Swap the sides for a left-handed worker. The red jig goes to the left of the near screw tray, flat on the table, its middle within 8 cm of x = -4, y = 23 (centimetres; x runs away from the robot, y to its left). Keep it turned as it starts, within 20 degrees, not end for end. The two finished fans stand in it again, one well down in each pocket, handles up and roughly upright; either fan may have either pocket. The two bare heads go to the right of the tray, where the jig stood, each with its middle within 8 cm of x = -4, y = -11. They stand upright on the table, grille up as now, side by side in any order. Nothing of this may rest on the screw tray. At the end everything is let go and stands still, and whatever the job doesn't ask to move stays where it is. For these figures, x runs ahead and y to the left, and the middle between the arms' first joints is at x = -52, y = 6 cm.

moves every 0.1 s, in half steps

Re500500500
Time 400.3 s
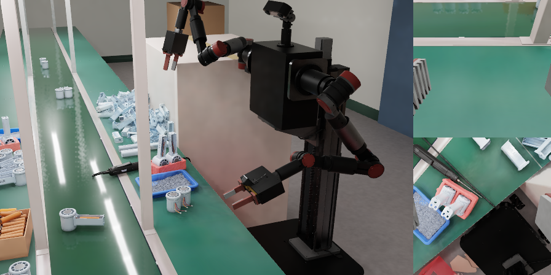C520 R457610781475596489536520591070e500590749 L519680596412534466465501593070e650670644

R499506502503494499500e500500500
R499510504504486495500e497498501
R499510504505478493500e497494503
R498512506507472492500e496494505
R498516506505468491500e496494505
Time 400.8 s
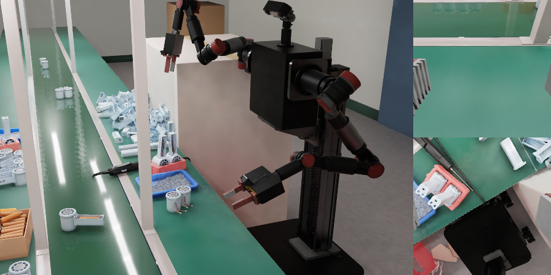C520 R457613781483598488518515597070e499589750 L519680596412534466465501594070e650670644

R499520504503462491500e496492505
R499522502504458489500e496492505
R499524502504454489500e496490505
R498524499502450490500e495488507
R500524496498446489500e495488507
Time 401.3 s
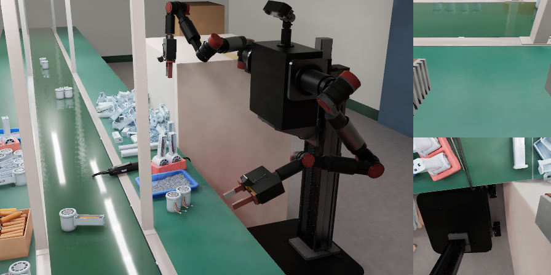C520 R456619781499599486474513596070e497586751 L519680596412534466465501594070e650670644

R500524494495444490500e495486509
R501524492495444492500e495488507
R502524490492442493500e497486507
R501522485489444494500e497486507
R502520484487446495500e495486507
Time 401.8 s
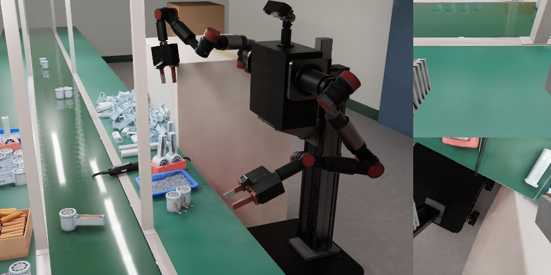C520 R456625778515597482428523565070e496582753 L519680596412534466465501594070e650670644

R502520484487446495500e497486507
R503518482486450497500e497486507
R503514480485456499500e498488506
R503512482485460499500e498490506
R502510484487466500500e498492506
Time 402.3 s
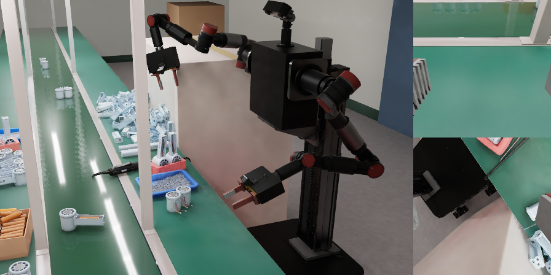C520 R457629772526594477408531524070e496579755 L519680596412534466465501594070e650670644

R502508488491474501500e499494504
R501506492494482500500e499494502
R500504494496490499500e499496502
Re500500500
hold
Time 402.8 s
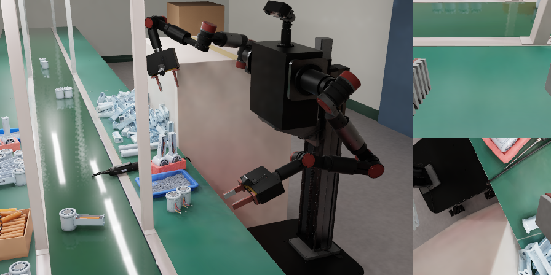C520 R457630770529593476406532511070e496577756 L519680596412534466465501594070e650670644

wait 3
R498514499496494499500e495504502
R495546490485480494500e481516512
R494584476471464491500e464532523
R497612463457452490500e454544532
R501620447443452492500e448552542
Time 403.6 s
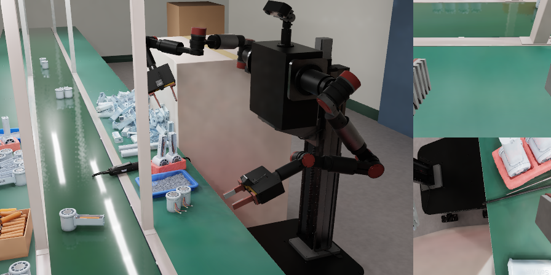C520 R456649763543582463410534472070e488585761 L519680596412534466465501594070e650670644

R503614435434458499500e448558547
R502598430430468506500e455558547
R497572435434478510500e462552545
R493546450451488512500e473542537
R494524470471496508500e486524520
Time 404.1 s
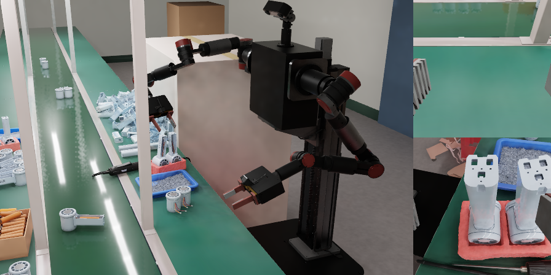C520 R456669748550558436420503440070e478597772 L519680596412534466465501594070e650670644

R498510489489500502500e495508509
hold
hold
hold
hold
R506508496500500500463
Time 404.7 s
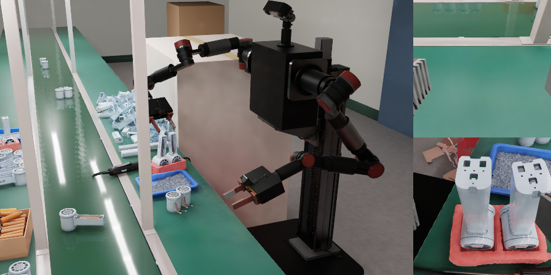C520 R455670746549556433420499440065e477599773 L519680596412534466465501594070e650670644

R510518491500500500463
R509516493500500500473
R510514491500500500485
R511518487500500500495
R510514491
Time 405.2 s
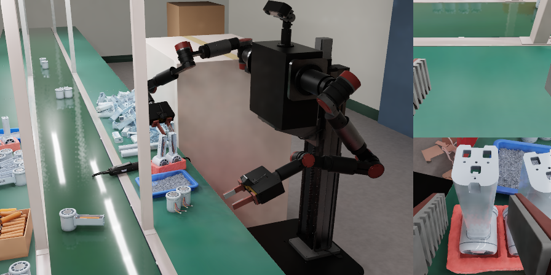C520 R458675744549556433420499440035e478601771 L519680596412534466465501594070e650670644

R511512489e512518485
R513516483e513522481
R509512486
R509510488
R513514483
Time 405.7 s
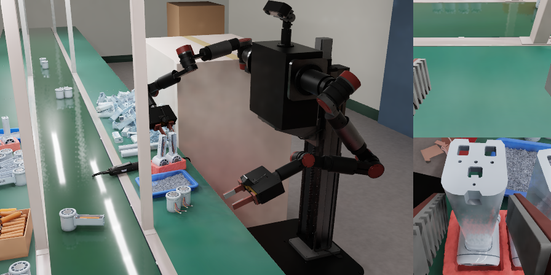C520 R460678740549556433420499440035e481604767 L519680596412534466465501594070e650670644

R511512487
R508510490
R509510486
R507506492500500500466e511516489
R503502499500500500466e507516494
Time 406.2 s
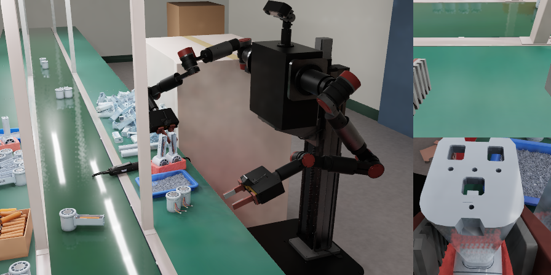C520 R463680737549556433420498440027e483605765 L519680596412534466465501594070e650670644

R500502500501500498474
R500500500501500498474
R500500500500500500474
R500464500
R499428502
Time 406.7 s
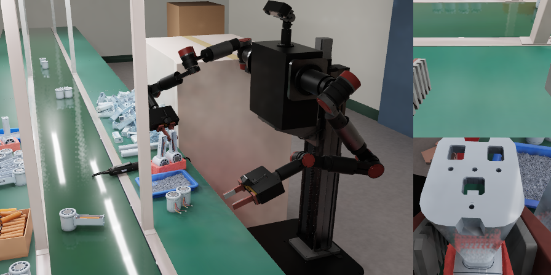C520 R463678738549556433420499440027e483605764 L519680596412534466465501594070e650670644

R487412512
R476406523
R468408533
R464414538e481472527
R464414540e479472533
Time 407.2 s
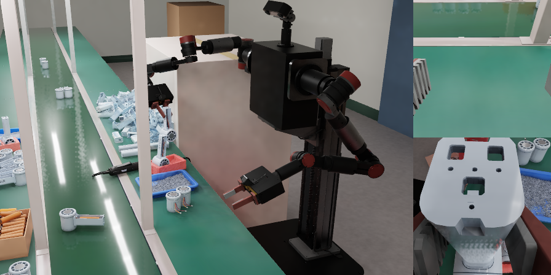C520 R456651745550555433420499440027e480592768 L519680596412534466465501594070e650670644

R466414541
R464414540
R464414540
R478450524
R495488507
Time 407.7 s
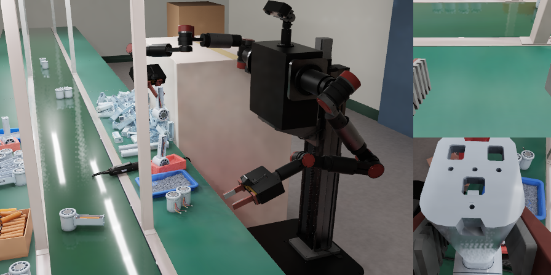C520 R448633754549556433420499440027e476583778 L519680596412534466465501594070e649670644

hold
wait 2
L491504507502502501500e494504500
L467516530508508501500e477512498
L435528565515514501500e453524493
L403534600521522501500e429532491
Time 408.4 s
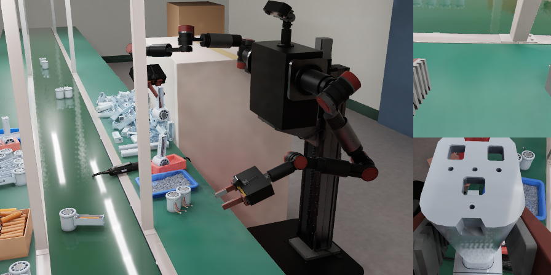C520 R448633754549556433420499440027e476583778 L509685606410536477473493596070e641673643

L379530634523532502500e407536487
L364518669523542502500e389534484
L363504701521550501500e372526482
L372486728516556502500e360516480
L392474744508560501500e352502479
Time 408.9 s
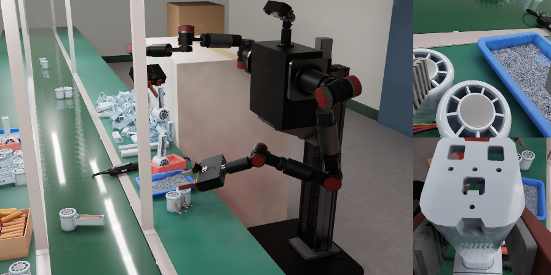C520 R448633754549556433420499440027e476583778 L477689653409537520511476596070e613680639

L419466745500564500500e346486479
L450468731492564499500e346470479
L477478705484562498500e353456481
L498492672475558497500e363444485
L510506634471550498500e378436489
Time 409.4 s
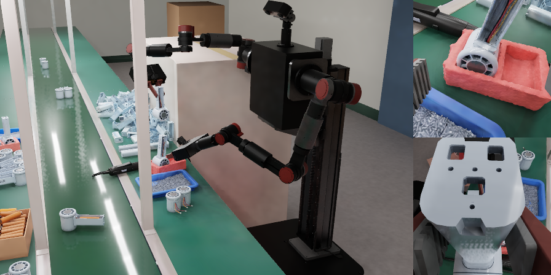C520 R448633754549556433420499440027e476583778 L466685712437545563563483576070e573672634

L514516595468542499500e397434491
L512522560469534497500e414436496
L508520535473524498500e432444498
L504514517481516499500e454458498
L500508504489510500500e475474499
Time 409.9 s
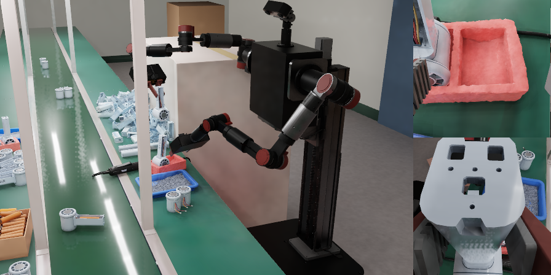C520 R448633754549556433420499440027e476583778 L469690728457563565583499556070e552656633

Le489490500
hold
hold
hold
hold
L495508509500500500460
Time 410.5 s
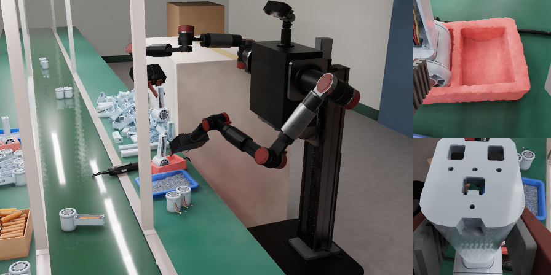C520 R448633754549556433420499440027e476583778 L468691728458564564583500555065e551655633

L490516515500500500460
L493512514500500500464e513514539
L491512514500500500476e517518547
L491518518501500498489
L493514514
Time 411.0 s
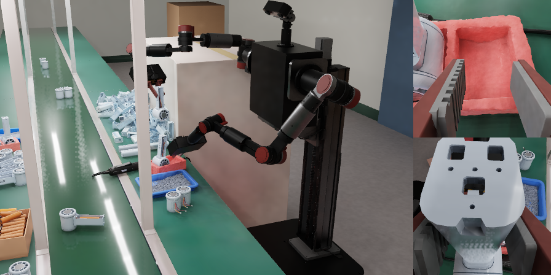C520 R448633754549556433420499440027e476583778 L466695732458564564584500555027e553657641

L491512514e511508538
L490516515e514508548
L494514515
L493514512
L490518515
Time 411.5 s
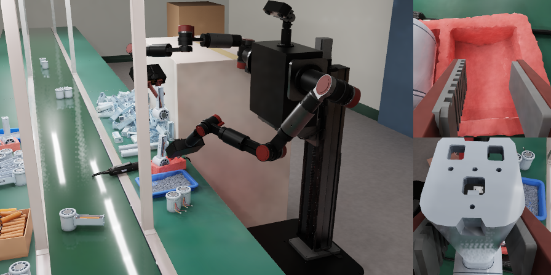C520 R448633754549556433420499440027e476583778 L464699735458564564584500555026e554657648

L491514512e504498529
L494514511500502500500e506498530
L494518515
L495510509500500500540
L499500502500500500540
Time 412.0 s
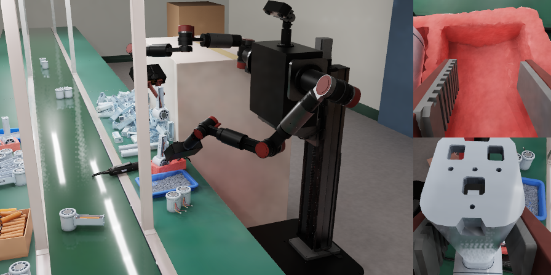C520 R448633754549556433420499440027e476583778 L462703738459565564584500554037e554656654

L500500500500500500534
L500500500500500500530
L500500500500500500530
L500500500500500500530
L501464496500500500530
L503428493500500500530
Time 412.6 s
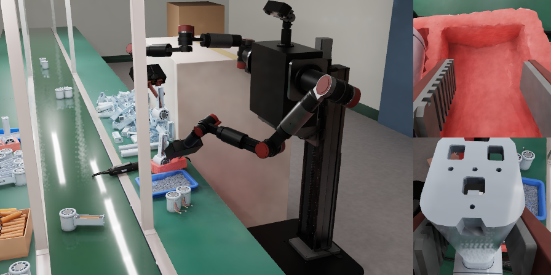C520 R448633754549556433420499440027e476583778 L463699737460565564584498555039e554656652

L510420467501502503530
L521426444499500502530
L527436429497500501531
L528436425499502502530
L529438423500500500530e512512456
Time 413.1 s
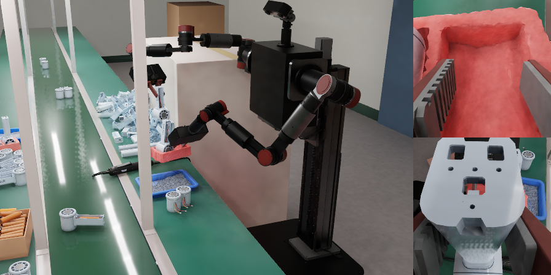C520 R448633754549556433420499440027e476583778 L469679721459565564584500554039e555659641

L530440426500500500531e509508459
L529440428502500501531
L528438425499500502531
L516464457499500502531
L503492491500500500531
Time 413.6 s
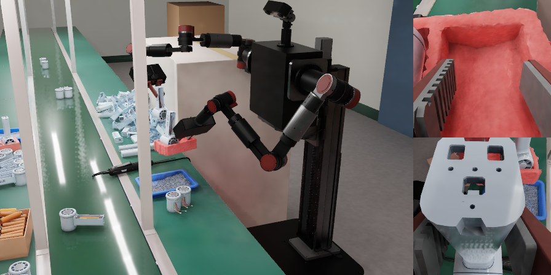C520 R448633754549556433420499440027e476583778 L475666705459565564584500555039e556659631

L500500500500500500531
L500498500500500500531
L499498502500500500531
L497498501499500502531
L500498500500502500531
L500500500500502500531
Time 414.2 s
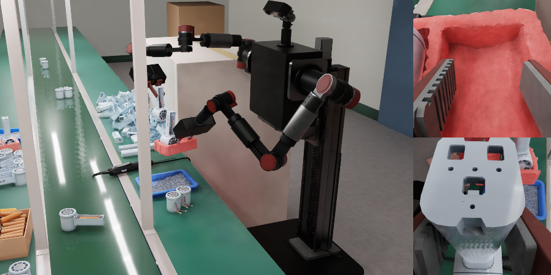C520 R448633754549556433420499440027e476583778 L475666705459565564584499554039e556659630

L500500500500500500531
L500500500500500500531
L500500500500500500531
L500500500500500500531
L502510484503498499531e510508491
L510532440504496495531e532522467
L520558384506494489531e559534439
L537572339508490490531e588540418
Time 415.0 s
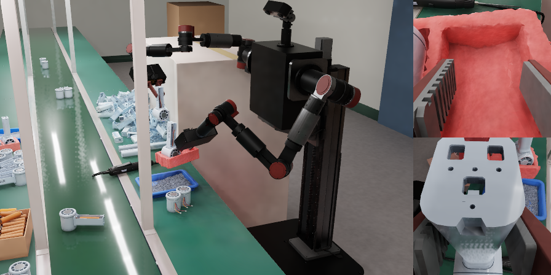C520 R448633754549556433420499440027e476583778 L477673692460564565583495556039e562663624

L555570313507488494531e612538407
L568558306503488499531e621524404
L576538315499490504531e619508410
L574518342493494506531e605496424
L562506385491496507531e581488443
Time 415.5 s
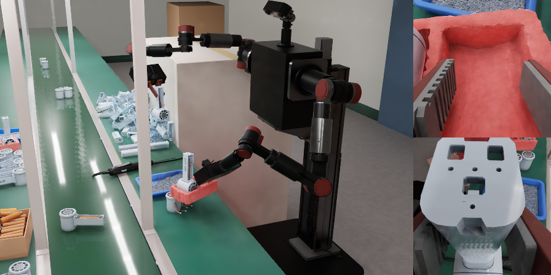C520 R448633754549556433420499440027e476583778 L496684641453563561577497563039e593668600

L539500436493498506531e551490468
L515500476497500501531e518496487
L504500495500500500531
L502500501500500500531
L500500500500502500531
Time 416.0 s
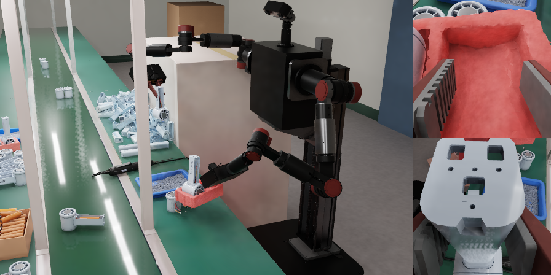C520 R448633754549556433420499440027e476583778 L500684635451564560577499564039e599667596

L500500500500500500531
L500500500500500500531
L500502500500500500531
L500500500500500500531
L500500500500500500531
L507510492500502500531e509494488
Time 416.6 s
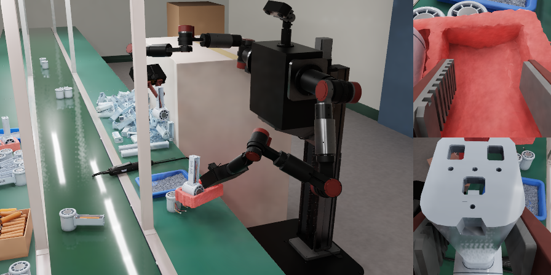C520 R448633754549556433420499440027e476583778 L500684635451564560577499564039e599667596

L525534469501504498531e537480465
L544560440501504496531e565462439
L554566413499502497531e579444427
L554560396498496499531e576432428
L543542403498492499531e562434442
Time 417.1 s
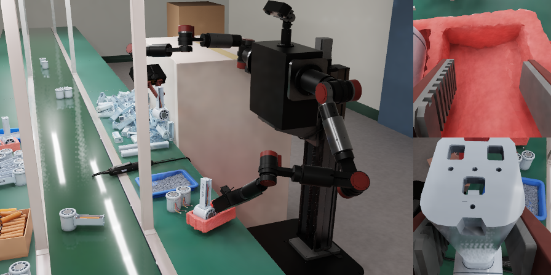C520 R448633754549556433420499440027e476583778 L512698615452564561578499563039e616655580

L526524435496494499531e535456464
L511508476498498499531e513482488
L504502495500500500531
L500502500500500500531
L500500500500500500531
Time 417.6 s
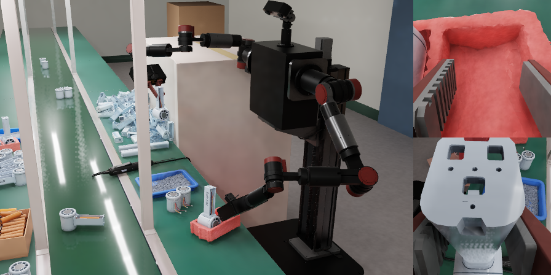C520 R448633754549556433420499440027e476583778 L514701609452565559577499564039e619650576

L500500500500500500531
L500500500500500500531
L500510500500500500531
L500522500500500500531
L500514500500500500496
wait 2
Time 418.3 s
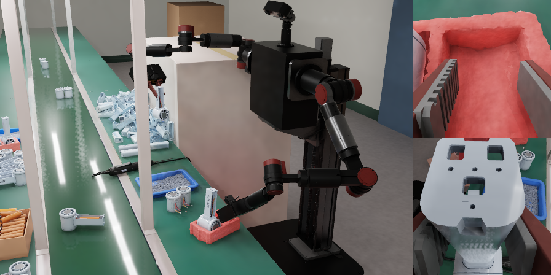C520 R448633754549556433420499440027e476583778 L514702609451564559577500564036e619650577

hold
hold
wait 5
L518472479
L537442458
L544420474500500500535
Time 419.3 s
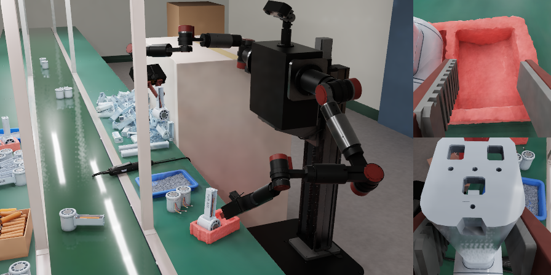C520 R448633754549556433420499440027e476583778 L518693604450564559577500564041e623645574

L545408493500500500535
L540406483498500499525
L533406468498500499512
L529406462
L529404462
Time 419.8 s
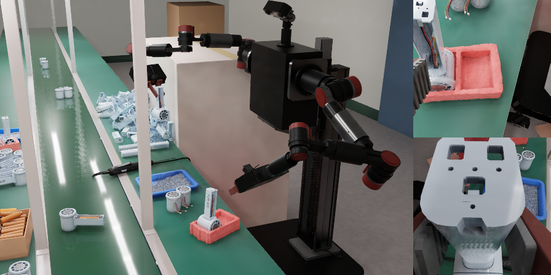C520 R448633754549556433420499440027e476583778 L528667597450564559577501564070e631634570

L529404462
L528404459
L515446478
L504488495
hold
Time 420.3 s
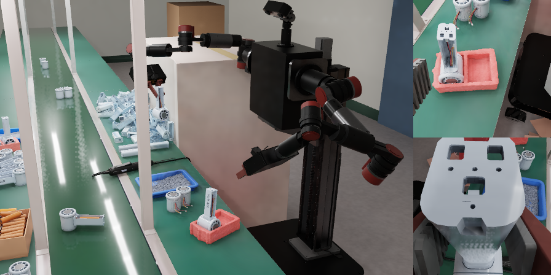C520 R448633754549556433420499440027e476583778 L532652591451564558577501564070e631628567

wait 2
L504502495499500497500e501494498
L511512481492494488500e507480494
L523520462482488480500e514460490
L533524446472484472500e516442487
L539526436464480465500e510428485
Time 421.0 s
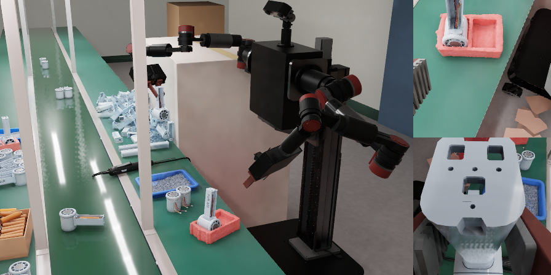C520 R448633754549556433420499440027e476583778 L537656584456577546571498571070e633620565

L536520432456480464500e498416482
L524510436451482467500e481410482
L506502449448486472500e459410483
L486494469448492479500e439418486
L465496497452500484500e417430488
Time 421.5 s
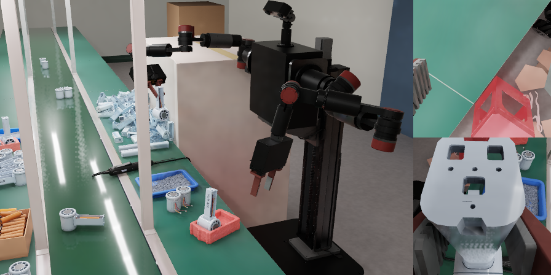C520 R448633754549556433420499440027e476583778 L539657569478597494559518579070e623596561

L442502530458506493500e400450493
L429510565467512503500e389470499
L426518596478520509500e387492505
L431524617488522510500e389510512
L441526630498520512500e397524517
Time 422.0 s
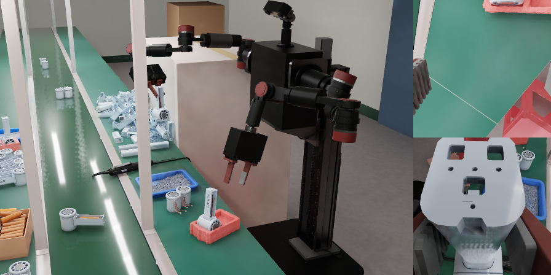C520 R448633754549556433420499440027e476583778 L520660592469592476566539565070e595591562

L459526628506518513500e416534520
L472522615508516512500e435534519
L484516590510512508500e451528516
L491508552507506505500e475518510
L497504518e490508505
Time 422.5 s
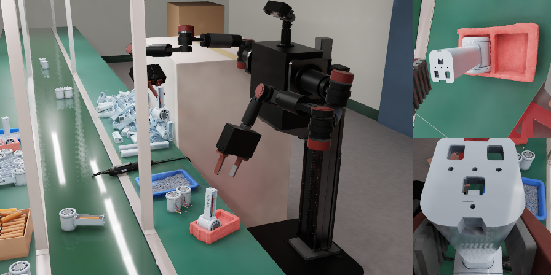C520 R448633754549556433420499440027e476583778 L515664614460590485569540561070e580598566

hold
hold
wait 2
L497502501e497502501
L487506501501494503500e490508505
L471510502500488506500e477518511
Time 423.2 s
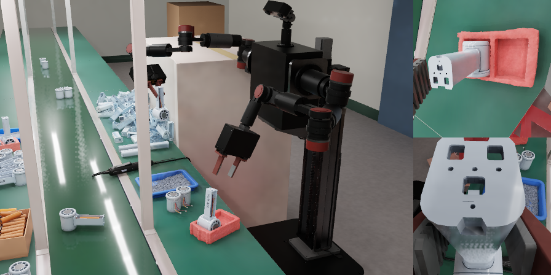C520 R448633754549556433420499440027e476583778 L513665615459590484566541563070e578600567

L462516505501484509500e466528517
L453524512504480512500e460538521
L446530518505476515500e455550530
L442534525506472517500e450560537
L442538536509468521500e451570546
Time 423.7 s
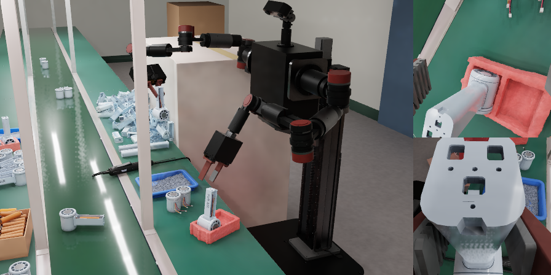C520 R448633754549556433420499440027e476583778 L498672619451584478542546579070e567613574

L445542545512468524500e454578553
L448544553514468525500e463584559
L454546562518466526500e469588567
L464544568522464527500e477590573
L474540569524464526500e487588576
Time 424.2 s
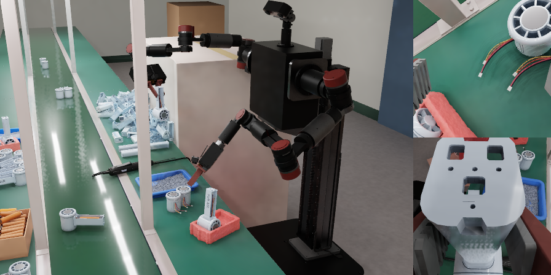C520 R448633754549556433420499440027e476583778 L486682633440575472505538593070e559633589

L482536570524466526500e497584578
L491530569524468526500e503578578
L499526566524470522500e510570576
L504520559523472519500e512558571
L506516551521476518500e516548561
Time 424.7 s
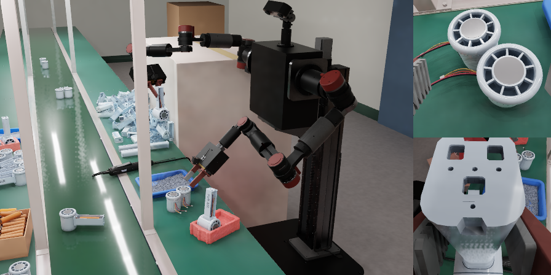C520 R448633754549556433420499440027e476583778 L484689651432566469466510594070e560653610

L508512541516480514500e515538551
L508508529511486511500e511526538
L504504517507492505500e508514520
L502502505e501504509
hold
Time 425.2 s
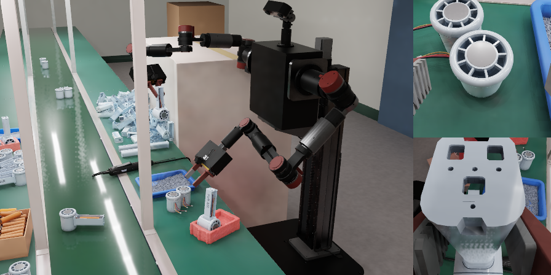C520 R448633754549556433420499440027e476583778 L485691657431565467457500590070e562658618

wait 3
L491506495
L485514488
L482516485
L486510491
L488512493
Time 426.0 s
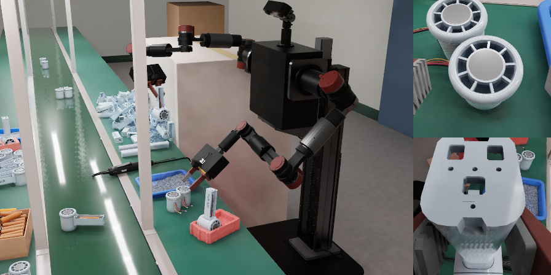C520 R448633754549556433420499440027e476583778 L482693654431564467457500590070e562658617

L486518493
L485520490
L488514493
L489514494
L486520493
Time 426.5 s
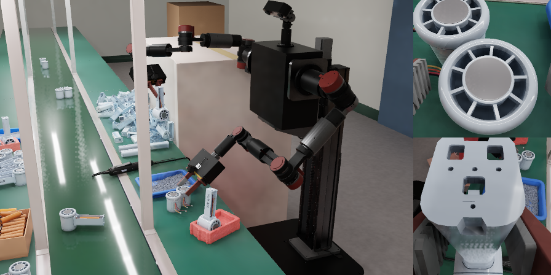C520 R448633754549556433420499440027e476583778 L478698652431564467457500590070e563658616

L491512497500500500460
L498502499500500500460
L500500500500500500460
L500500500500500500460
L500500500500500500460
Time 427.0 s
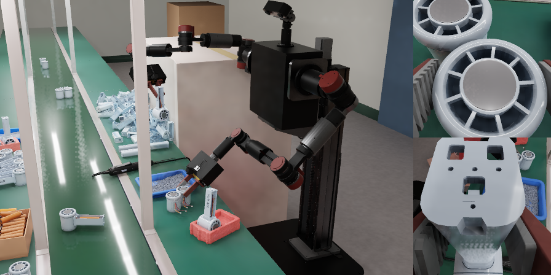C520 R448633754549556433420499440027e476583778 L477699651431564466456500590056e562658616

L500500500500500500460
L496468511
L490436520
L478430543
L468436563
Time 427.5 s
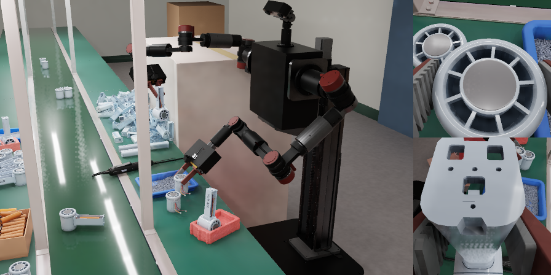C520 R448633754549556433420499440027e476583778 L474688658431564466456500590056e556654622

L465438570
L465438570
L465440570
L466440573
L480464542
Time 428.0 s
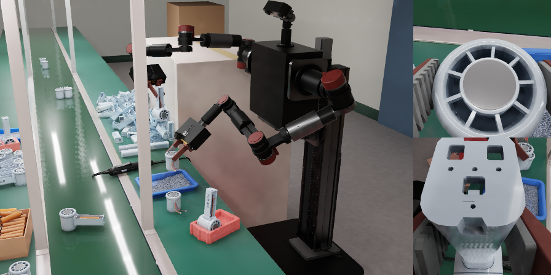C520 R448633754549556433420499440027e476583778 L465673675431564466456500590056e545644639

L496490511
hold
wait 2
L496502505500504500490e500500500
L489512519500512496490e499500502
L479522539499520491490e498498510
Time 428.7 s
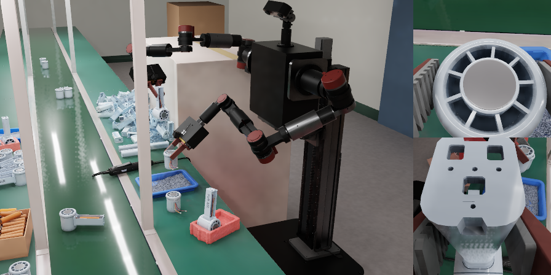C520 R448633754549556433420499440027e476583778 L463673678431565469460501592056e544643640

L469532555498528489490e498496516
L463536570498536489490e497496518
L461538582500542489490e499496519
L463536589503544491490e499496521
L461532592505544493490e498494523
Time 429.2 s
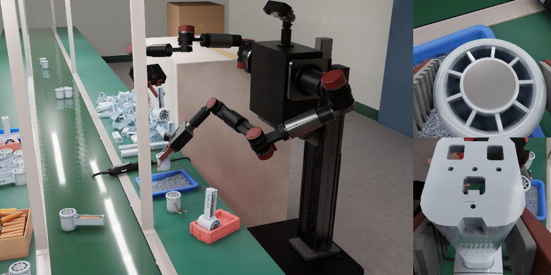C520 R448633754549556433420499440027e476583778 L453684700431573497500504600056e544642646

L462526590505546498490e497494525
L465516587507544503490e499494521
L466508579508538507490e500494523
L467500571507534509490e500494523
L473496560507528511490e499494521
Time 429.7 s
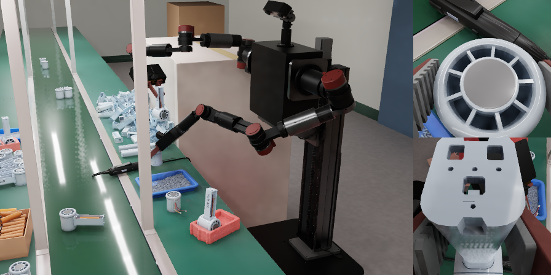C520 R448633754549556433420499440027e476583778 L444687720432570525535501594056e544641651

L478492547507522511490e501494515
L484492532505516508490e500496513
L489492517502508505490e499496508
L495496507e499498504
hold
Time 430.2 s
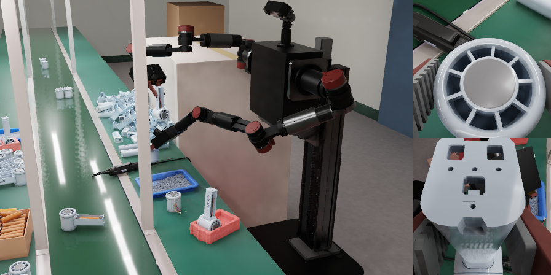C520 R448633754549556433420499440027e476583778 L440686727432564535546500589056e544640654

hold
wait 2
L502512501
L502524501
L500530500
L500528500
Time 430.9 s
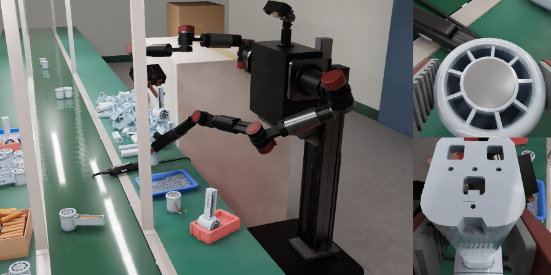C520 R448633754549556433420499440027e476583778 L440690727432564535546500589056e545641655

L502526501
L500528500
L500528500
L501526503
L500518500
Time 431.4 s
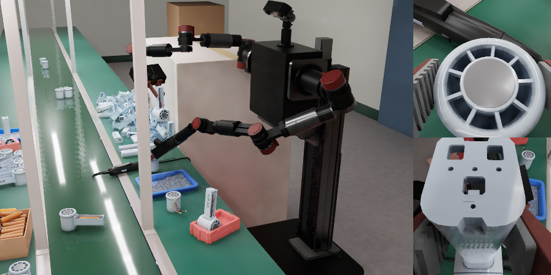C520 R448633754549556433420499440027e476583778 L440698727432564535546500589056e546643657

L500512500
L502514501
L499508502500500500515
L499502502500500500515e495494496
L500500500500500500512e495494492
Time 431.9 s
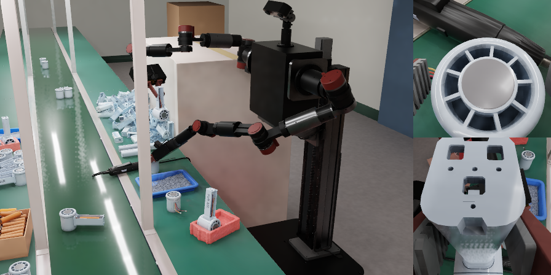C520 R448633754549556433420499440027e476583778 L440700727432564535546500589070e547643657

hold
hold
hold
L519468484
L535436468
L534432438
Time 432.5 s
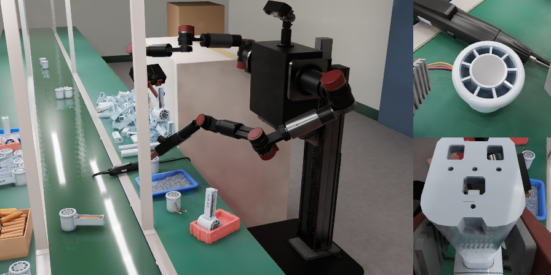C520 R448633754549556433420499440027e476583778 L445691723432564536546500589070e546644647

L531436422
L530438415
L530438415
L516466451
L503494486
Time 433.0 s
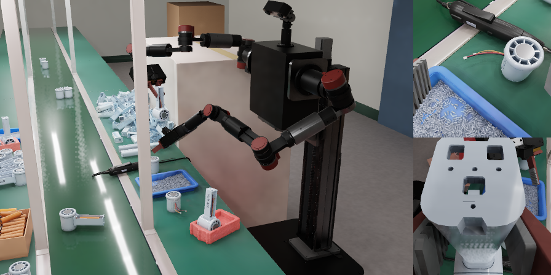C520 R448633754549556433420499440027e476583778 L451677705431564535546500589070e547646626

hold
hold
L504508484503498499500e508510490
L515522442506494496500e534532461
L533538384508490495500e569556430
L551548335508484496500e604568409
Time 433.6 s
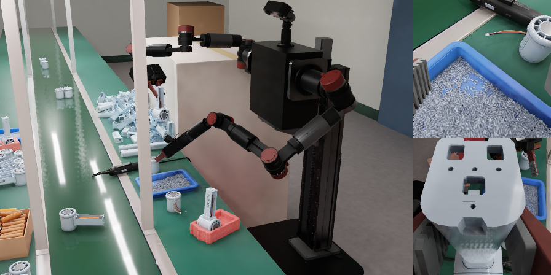C520 R448633754549556433420499440027e476583778 L456682688431563535541495591070e558653617

L567550303503478497500e631566401
L583542294498478499500e646550407
L588530311493480502500e643532421
L578516348489486500500e617512439
L552510406492492499500e573502465
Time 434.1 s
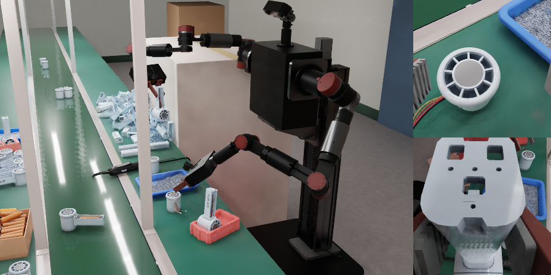C520 R448633754549556433420499440027e476583778 L475689641426564520525499597070e589663597

L521504467e528500487
L506502496
hold
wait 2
L492508504
L483516506
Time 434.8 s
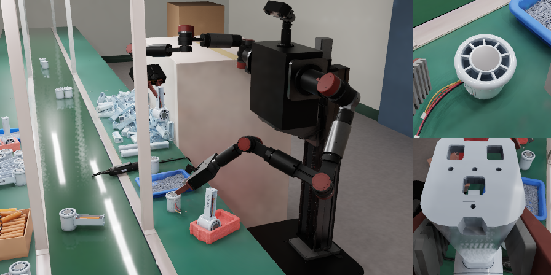C520 R448633754549556433420499440027e476583778 L477690639426564519525500597070e592663595

L481520506
L485516505
L485516505
L483518504
L483520504
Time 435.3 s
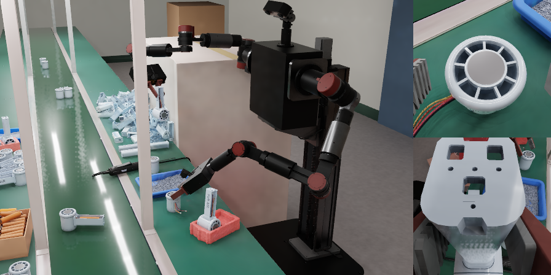C520 R448633754549556433420499440027e476583778 L472696641426564519525499597070e589664598

L485516505
L485516505
L483518504
L490512503
L497504501500500500460
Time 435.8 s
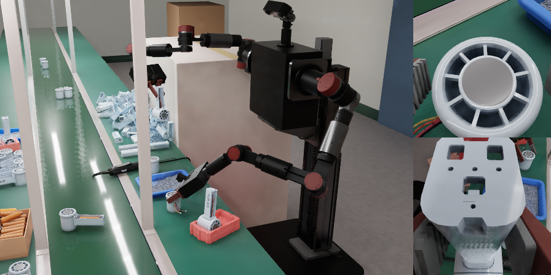C520 R448633754549556433420499440027e476583778 L468699642426564519525499597065e587664600

L499502502500500500460
L499500502500500500460
L500500500500500500460
L500500500500500500460
L500500500500500500460
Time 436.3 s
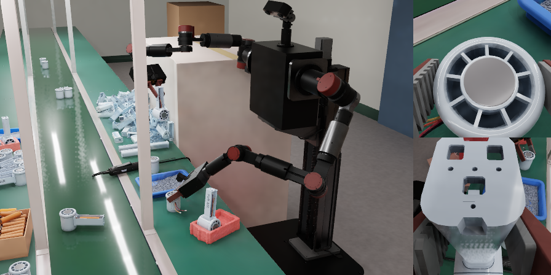C520 R448633754549556433420499440027e476583778 L468699642426564519525500597056e587664600

L499474504
L495448507
L486438520
L479436533
L476436540
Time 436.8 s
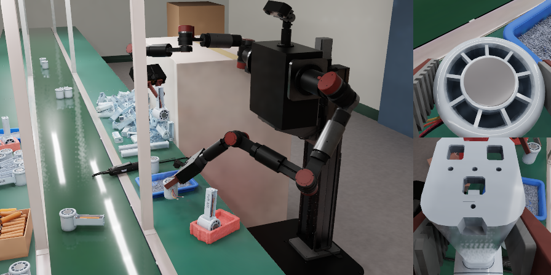C520 R448633754549556433420499440027e476583778 L466688645426565518524500597056e580662601

L476436542
L485464524
L495490507
hold
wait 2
L497504514500504500490e495500507
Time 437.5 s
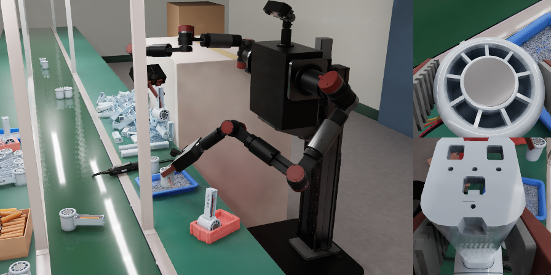C520 R448633754549556433420499440027e476583778 L462679651425564519525500597056e573660604

L487514551501512498490e481500523
L478522599502524494490e460498545
L475526642502536494490e446494565
L480524674501542496490e438488579
L488518692503546497490e439480590
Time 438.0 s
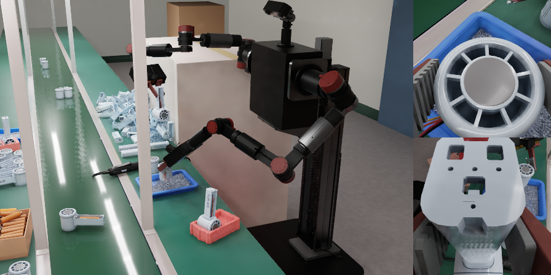C520 R448633754549556433420499440027e476583778 L458687686438567540553498585056e561658620

L496508699504548501490e440474597
L505498694503544503490e448468598
L512492673503538503490e457466593
L516488645502532505490e470468581
L515488608500524504490e479474561
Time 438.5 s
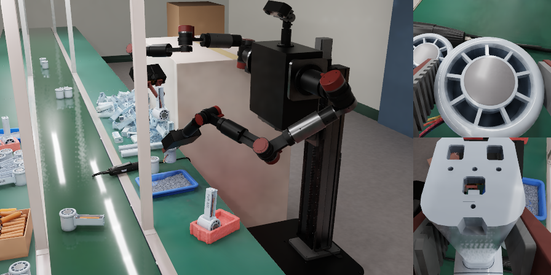C520 R448633754549556433420499440027e476583778 L460687730455565561580499560056e550650642

L510492564501514503490e489484536
L504496523e498496512
L500498504
hold
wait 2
L500512500
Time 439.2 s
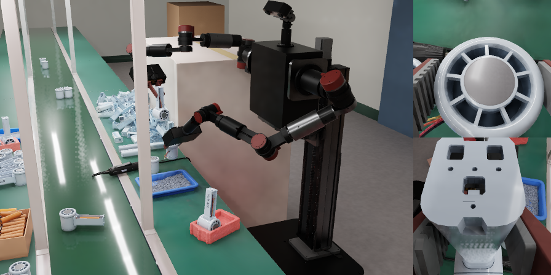C520 R448633754549556433420499440027e476583778 L461686736457564563582500557056e548648646

L500524500
L500528500
L500526500
L502526501
L502528501
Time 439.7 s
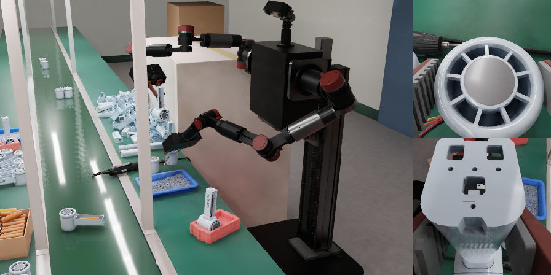C520 R448633754549556433420499440027e476583778 L460693736456564563582500557056e550650647

L500528500
L500528500
L501516503
L501510503
L500512500
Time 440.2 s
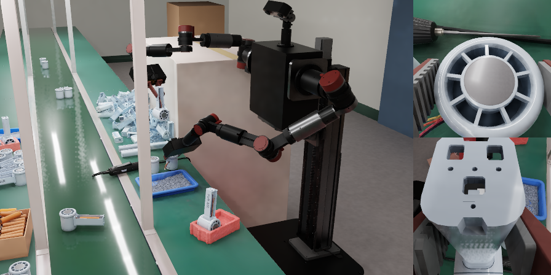C520 R448633754549556433420499440026e476583778 L460698736456564563582500557056e551651649

L500508500500500500515
L500502500500500500515
L500500500500500500512
hold
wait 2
L515470482
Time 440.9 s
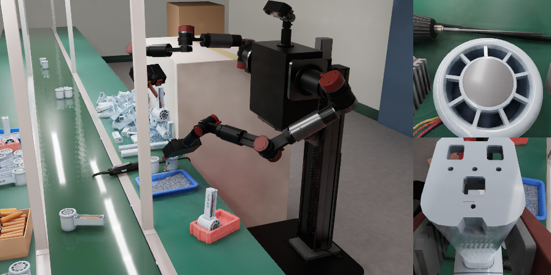C520 R448633754549556433420499440026e476583778 L461698735457564564582499557070e552652647

L530440464
L542438450499500502474
L553440445499500502474
L558442441498498499484
L560440443498498499495
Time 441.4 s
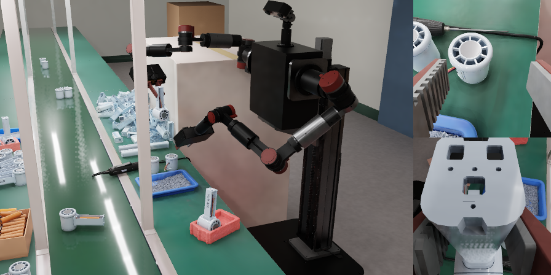C520 R448633754549556433420499440026e476583778 L475680723456564563582500557047e557657632

L559440445
L560442443
L560442443
L559440445
L533466470
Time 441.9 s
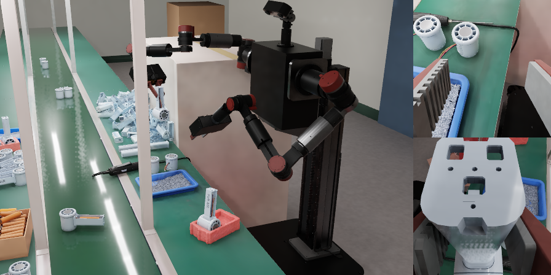C520 R448633754549556433420499440026e476583778 L490665709456564563582500557046e561658620

L505494491
hold
hold
L501508492501500498500e507504494
L506526468502502494500e524510477
L511550436503502493500e547518455
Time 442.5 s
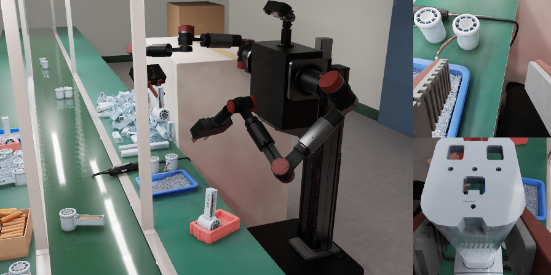C520 R448633754549556433420499440026e476583778 L491666705458564564583499556046e563659617

L518568406504500489500e571522437
L529580383507498488500e592520425
L541584362508496490500e612514416
L555580346507494492500e628502415
L566570335505490493500e636486416
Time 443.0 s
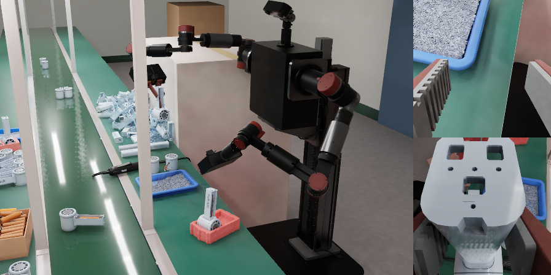C520 R448633754549556433420499440026e476583778 L502688668462563567581488557046e593662595

L571554332503488497500e638468421
L574538331501488503500e637452430
L573520339496488505500e627438439
L568504357493488506500e611430450
L560492373491490507500e594428460
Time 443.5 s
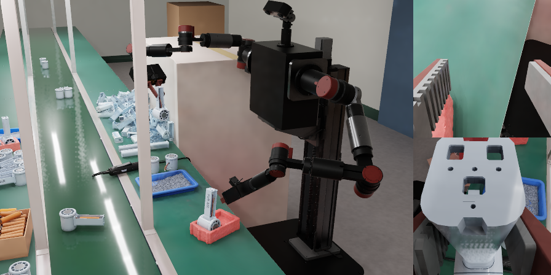C520 R448633754549556433420499440026e476583778 L520694626452563561575494565046e625648578

L547486396491492507500e573434472
L534486425492494505500e550448480
L521492456495496502500e528468489
L508498484e508488496
hold
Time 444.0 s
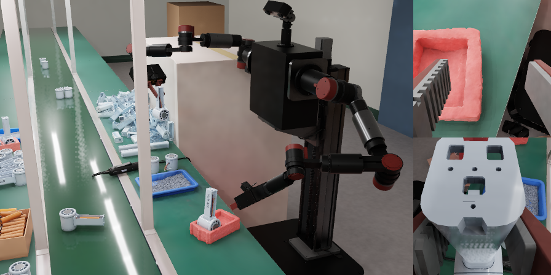C520 R448633754549556433420499440026e476583778 L527692612448564556573500568046e636638574

hold
hold
hold
L489504494500500500479
L481508487500498500479
L478508485500498500488
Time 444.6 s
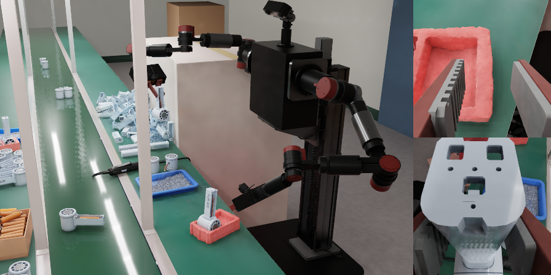C520 R448633754549556433420499440026e476583778 L524692611447564556572499569028e634640574

L483506489
L482506491
L479510488499498502500
L480510486
L485508490
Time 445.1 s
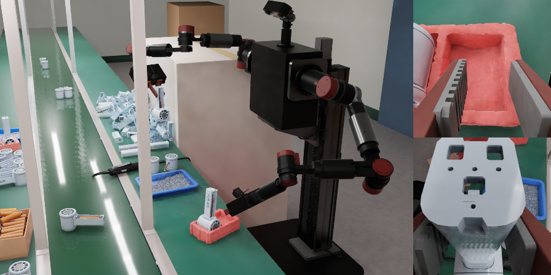C520 R448633754549556433420499440026e476583778 L519695607446563555571500570025e629643575

L485512499500498500500
L484518503
L482520504500496500500
L486514503
L492514505
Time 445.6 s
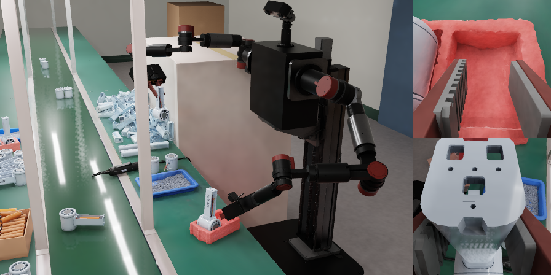C520 R448633754549556433420499440026e476583778 L516699607445564554570500571025e626645576

L491516507
L490514509501498498500
L496506505
L500502500500500500540
L500500500500500500540
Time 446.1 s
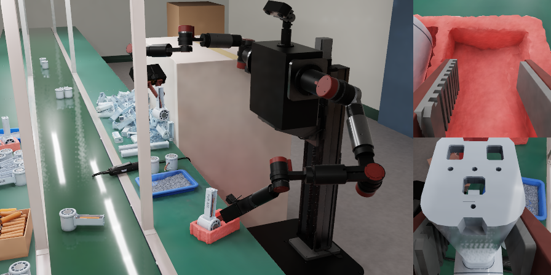C520 R448633754549556433420499440026e476583778 L514702609445564554569499572038e625647576

L500500500500500500535
L500500500500500500529
L500500500500500500529
L500500500500500500529
L494472517500500500529
L486444533500500500529
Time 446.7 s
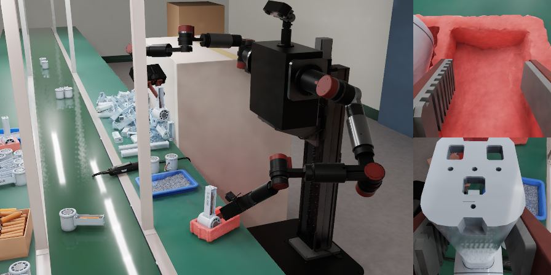C520 R448633754549556433420499440026e476583778 L513698611445565553569498573040e624646576

L490464522499502502529
L497492503499500502529
L500500500499500502529
L500498500499500502529
L500498500500500500529
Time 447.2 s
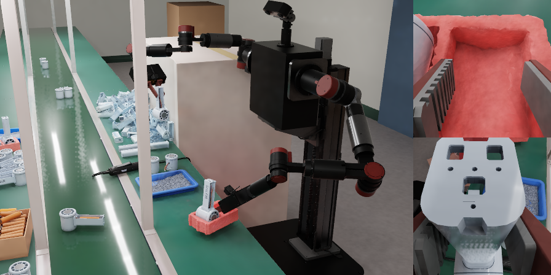C520 R448633754549556433420499440026e476583778 L513695613445564553569499572040e623646576

L500500500500500500529
L500500500500500500529
L500500500500500500529
L500498500500500500529
L486506525500504500529e482510504
L457522586504514500529e437536519
L429528655504524500529e388552537
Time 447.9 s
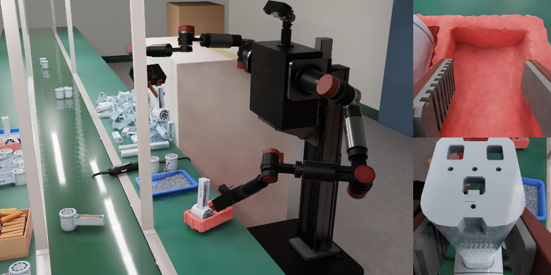C520 R448633754549556433420499440026e476583778 L506699625449564558574497567040e615650578

L419518694502530501529e360548548
L430504681497532503529e366530550
L457496621495522502530e409512537
L484494548499508502529e465504515
L497498507499502502529
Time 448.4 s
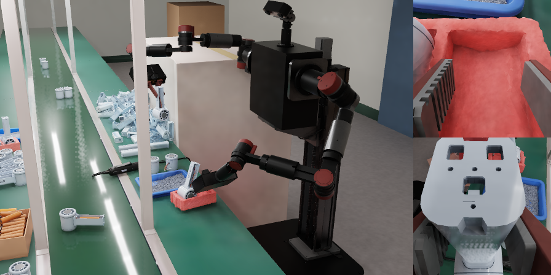C520 R448633754549556433420499440026e476583778 L495700657460564566585499553040e591656587

L500500500500500500529
L500500500500500500529
L500500500500500500529
L500506500500500500529
L500514500500500500529
L500510500500500500496
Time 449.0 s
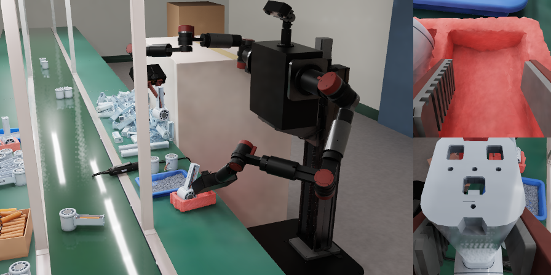C520 R448633754549556433420499440026e476583778 L494701657460564565585500553040e592656587

hold
hold
hold
hold
hold
L514474480
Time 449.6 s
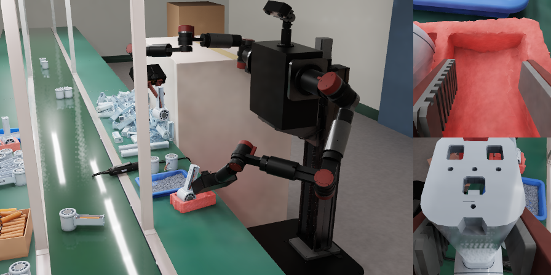C520 R448633754549556433420499440026e476583778 L495700656459564566585500553038e593656586

L527450457
L532440442500500500533
L536436437500500500533
L539438436498500499523
L540438434498500499511
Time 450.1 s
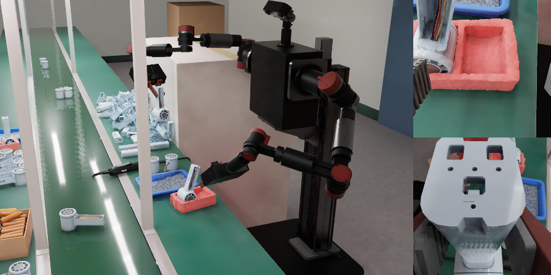C520 R448633754549556433420499440026e476583778 L504684641460564566585500552070e602648577

L538436433
L538438433
L540438434
L540438434
L522464463
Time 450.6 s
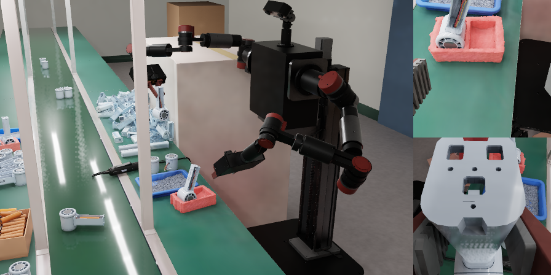C520 R448633754549556433420499440026e476583778 L514668625460564566585500552070e611639570

L503492491
hold
hold
R500504496e501500498
R500516483e503500493
R501530464e507500486
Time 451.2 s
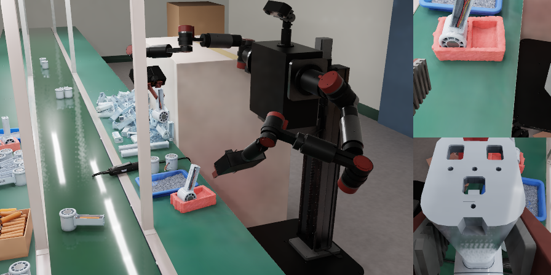C520 R448635751549556433420499440026e476584777 L514667623460564565585500552070e612638569

R504542444502502501490e513500477
R509552429e518500470
R516560412e518500468
R525566398500502500490e522500463
R536566387502504501490e528498459
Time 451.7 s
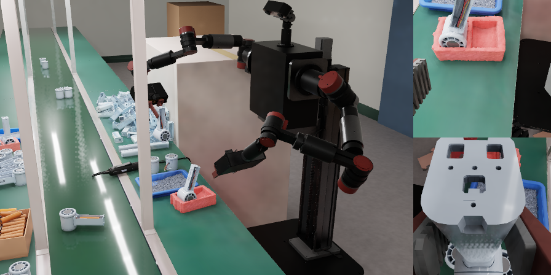C520 R451649731548557433419499442026e480584770 L514667623460564565585500552070e612638569

R545566378e530498460
R556564372e529500464
R566556369501502498490e530498464
R573546367e533496463
R581538370500502500490e534496466
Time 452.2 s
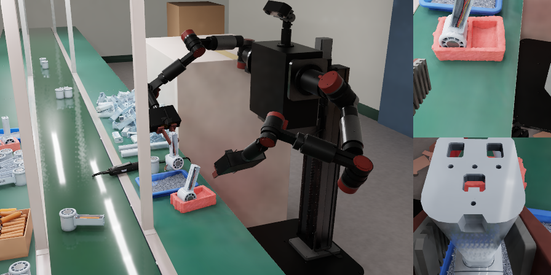C520 R469667693546557432417500444026e489583759 L514667623460564565585500552070e612638569

R587528377e533494468
R588518385497502501490e532494471
R583512397497504501490e529494474
R579504408e525496477
R569498423498502499490e522498482
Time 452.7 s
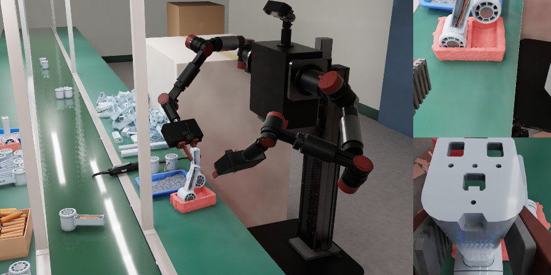C520 R491671664544557430416499446026e497581752 L514667623460564565585500552070e612638569

R557496440e518498485
R541496458498502499490e512498490
R524496475e508498495
R508498490e503498499
hold
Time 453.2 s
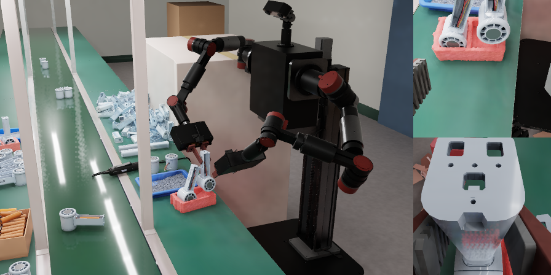C520 R499670656543556429415499447026e500581750 L514667623460564565585500552070e612638569

hold
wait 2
R500506506
R498510510
R497512509
R497510509
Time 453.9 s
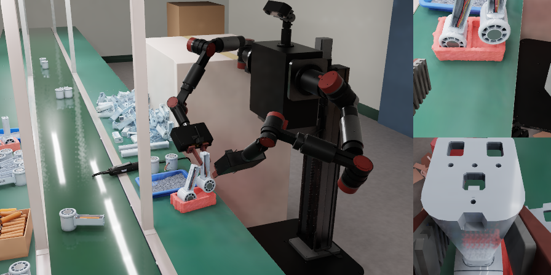C520 R499672657543556429415499447026e499582750 L514667623460564565585500552070e612638569

R497510509
R498508506
R496506500
R493504497e486508508
R493504495e486508510
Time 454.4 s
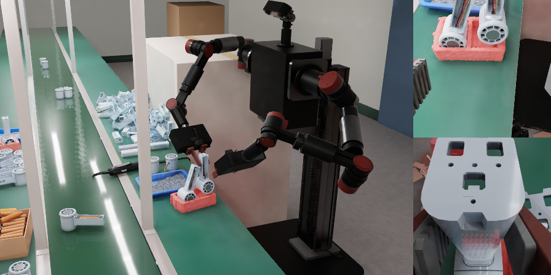C520 R497674658543556429415499447026e497583751 L514667623460564565585500552070e612638569

R494504498
R494504498
R494504498
R496504499
R497502497
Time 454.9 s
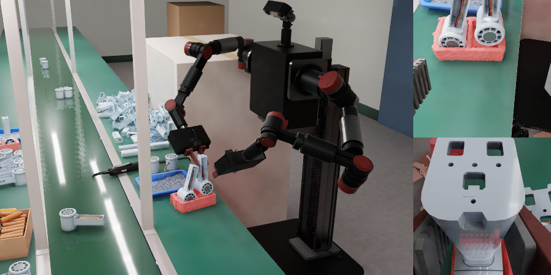C520 R496674657543556429415499447026e496585752 L514667623460564565585500552070e612638569

R497502497
R496502499
R496502499
R496502499
R496502499
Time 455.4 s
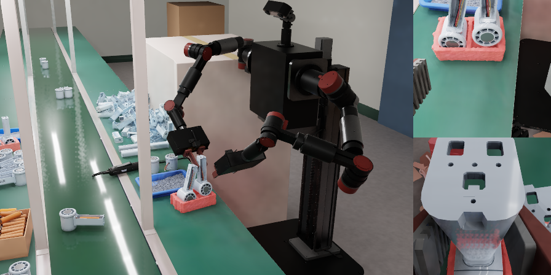C520 R495675657543556429415499447026e496587752 L514667623460564565585500552070e612638569

R497504497
R497504497
R496502499
R496502499
hold
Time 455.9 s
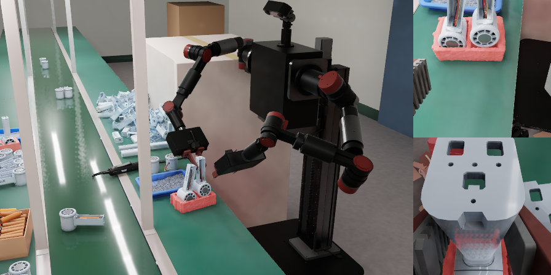C520 R494676656543556429415499447026e495588752 L514667623460564565585500552070e612638569

hold
Re492498505
Re492498505
hold
hold
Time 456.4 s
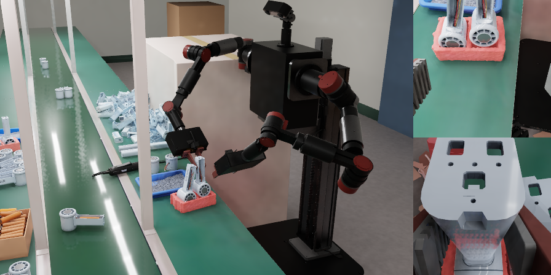C520 R494676657543556429415499447026e494588752 L514667623460564565585500552070e612638569

hold
hold
hold
hold
R500512500
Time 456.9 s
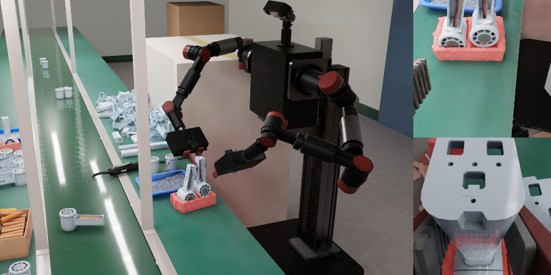C520 R494676656543556429415499447026e494589752 L514667623460564565585500552070e612638569

R500524500
R502518501
R500510500
R500510500
R500506500500500500514
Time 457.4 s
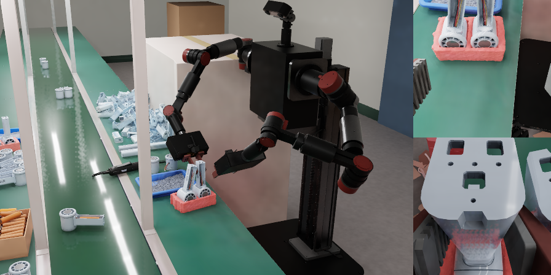C520 R494680656543556429415499447028e494592752 L514667623460564565585500552070e612638569

R500502500500500500510
R500500500500500500506
hold
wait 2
R483476528
R467450554
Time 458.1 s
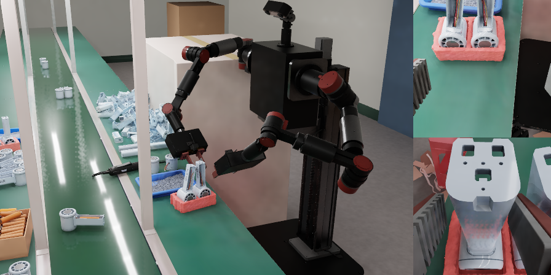C520 R494678659544556430415500447037e493589753 L514667623460564565585500552070e612638569

R458432561500502500534
R458422561500500500534
R458418561499500502524
R459416559499500502512
R477452534
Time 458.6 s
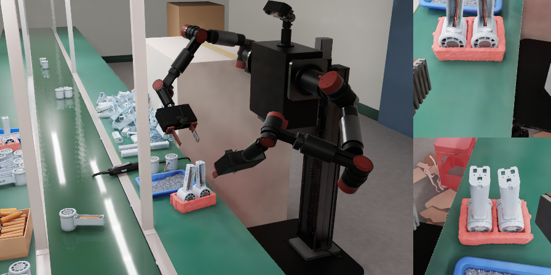C520 R482657676543556429415499447070e490569763 L514667623460564565585500552070e612638569

R493488508
hold
hold
hold
hold
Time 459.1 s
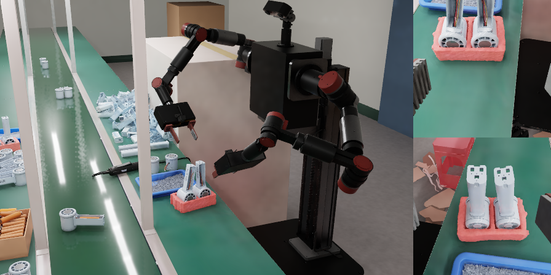C520 R481656677543556429415499447070e490568763 L514667623460564565585500552070e612638569

hold
hold
hold
hold
hold
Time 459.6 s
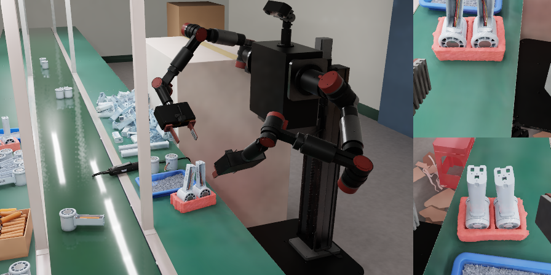C520 R481656677543556429415499447070e490568763 L514667623460564565585500552070e612638569

hold
hold
hold
hold
hold
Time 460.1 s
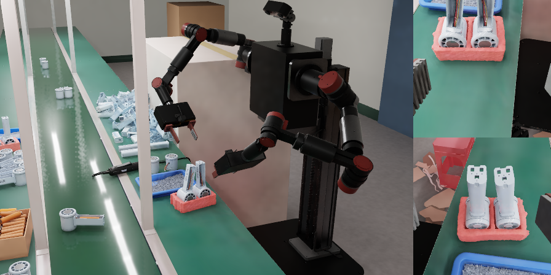C520 R481656677543556429415499447070e490568763 L514667623460564565585500552070e612638569

done
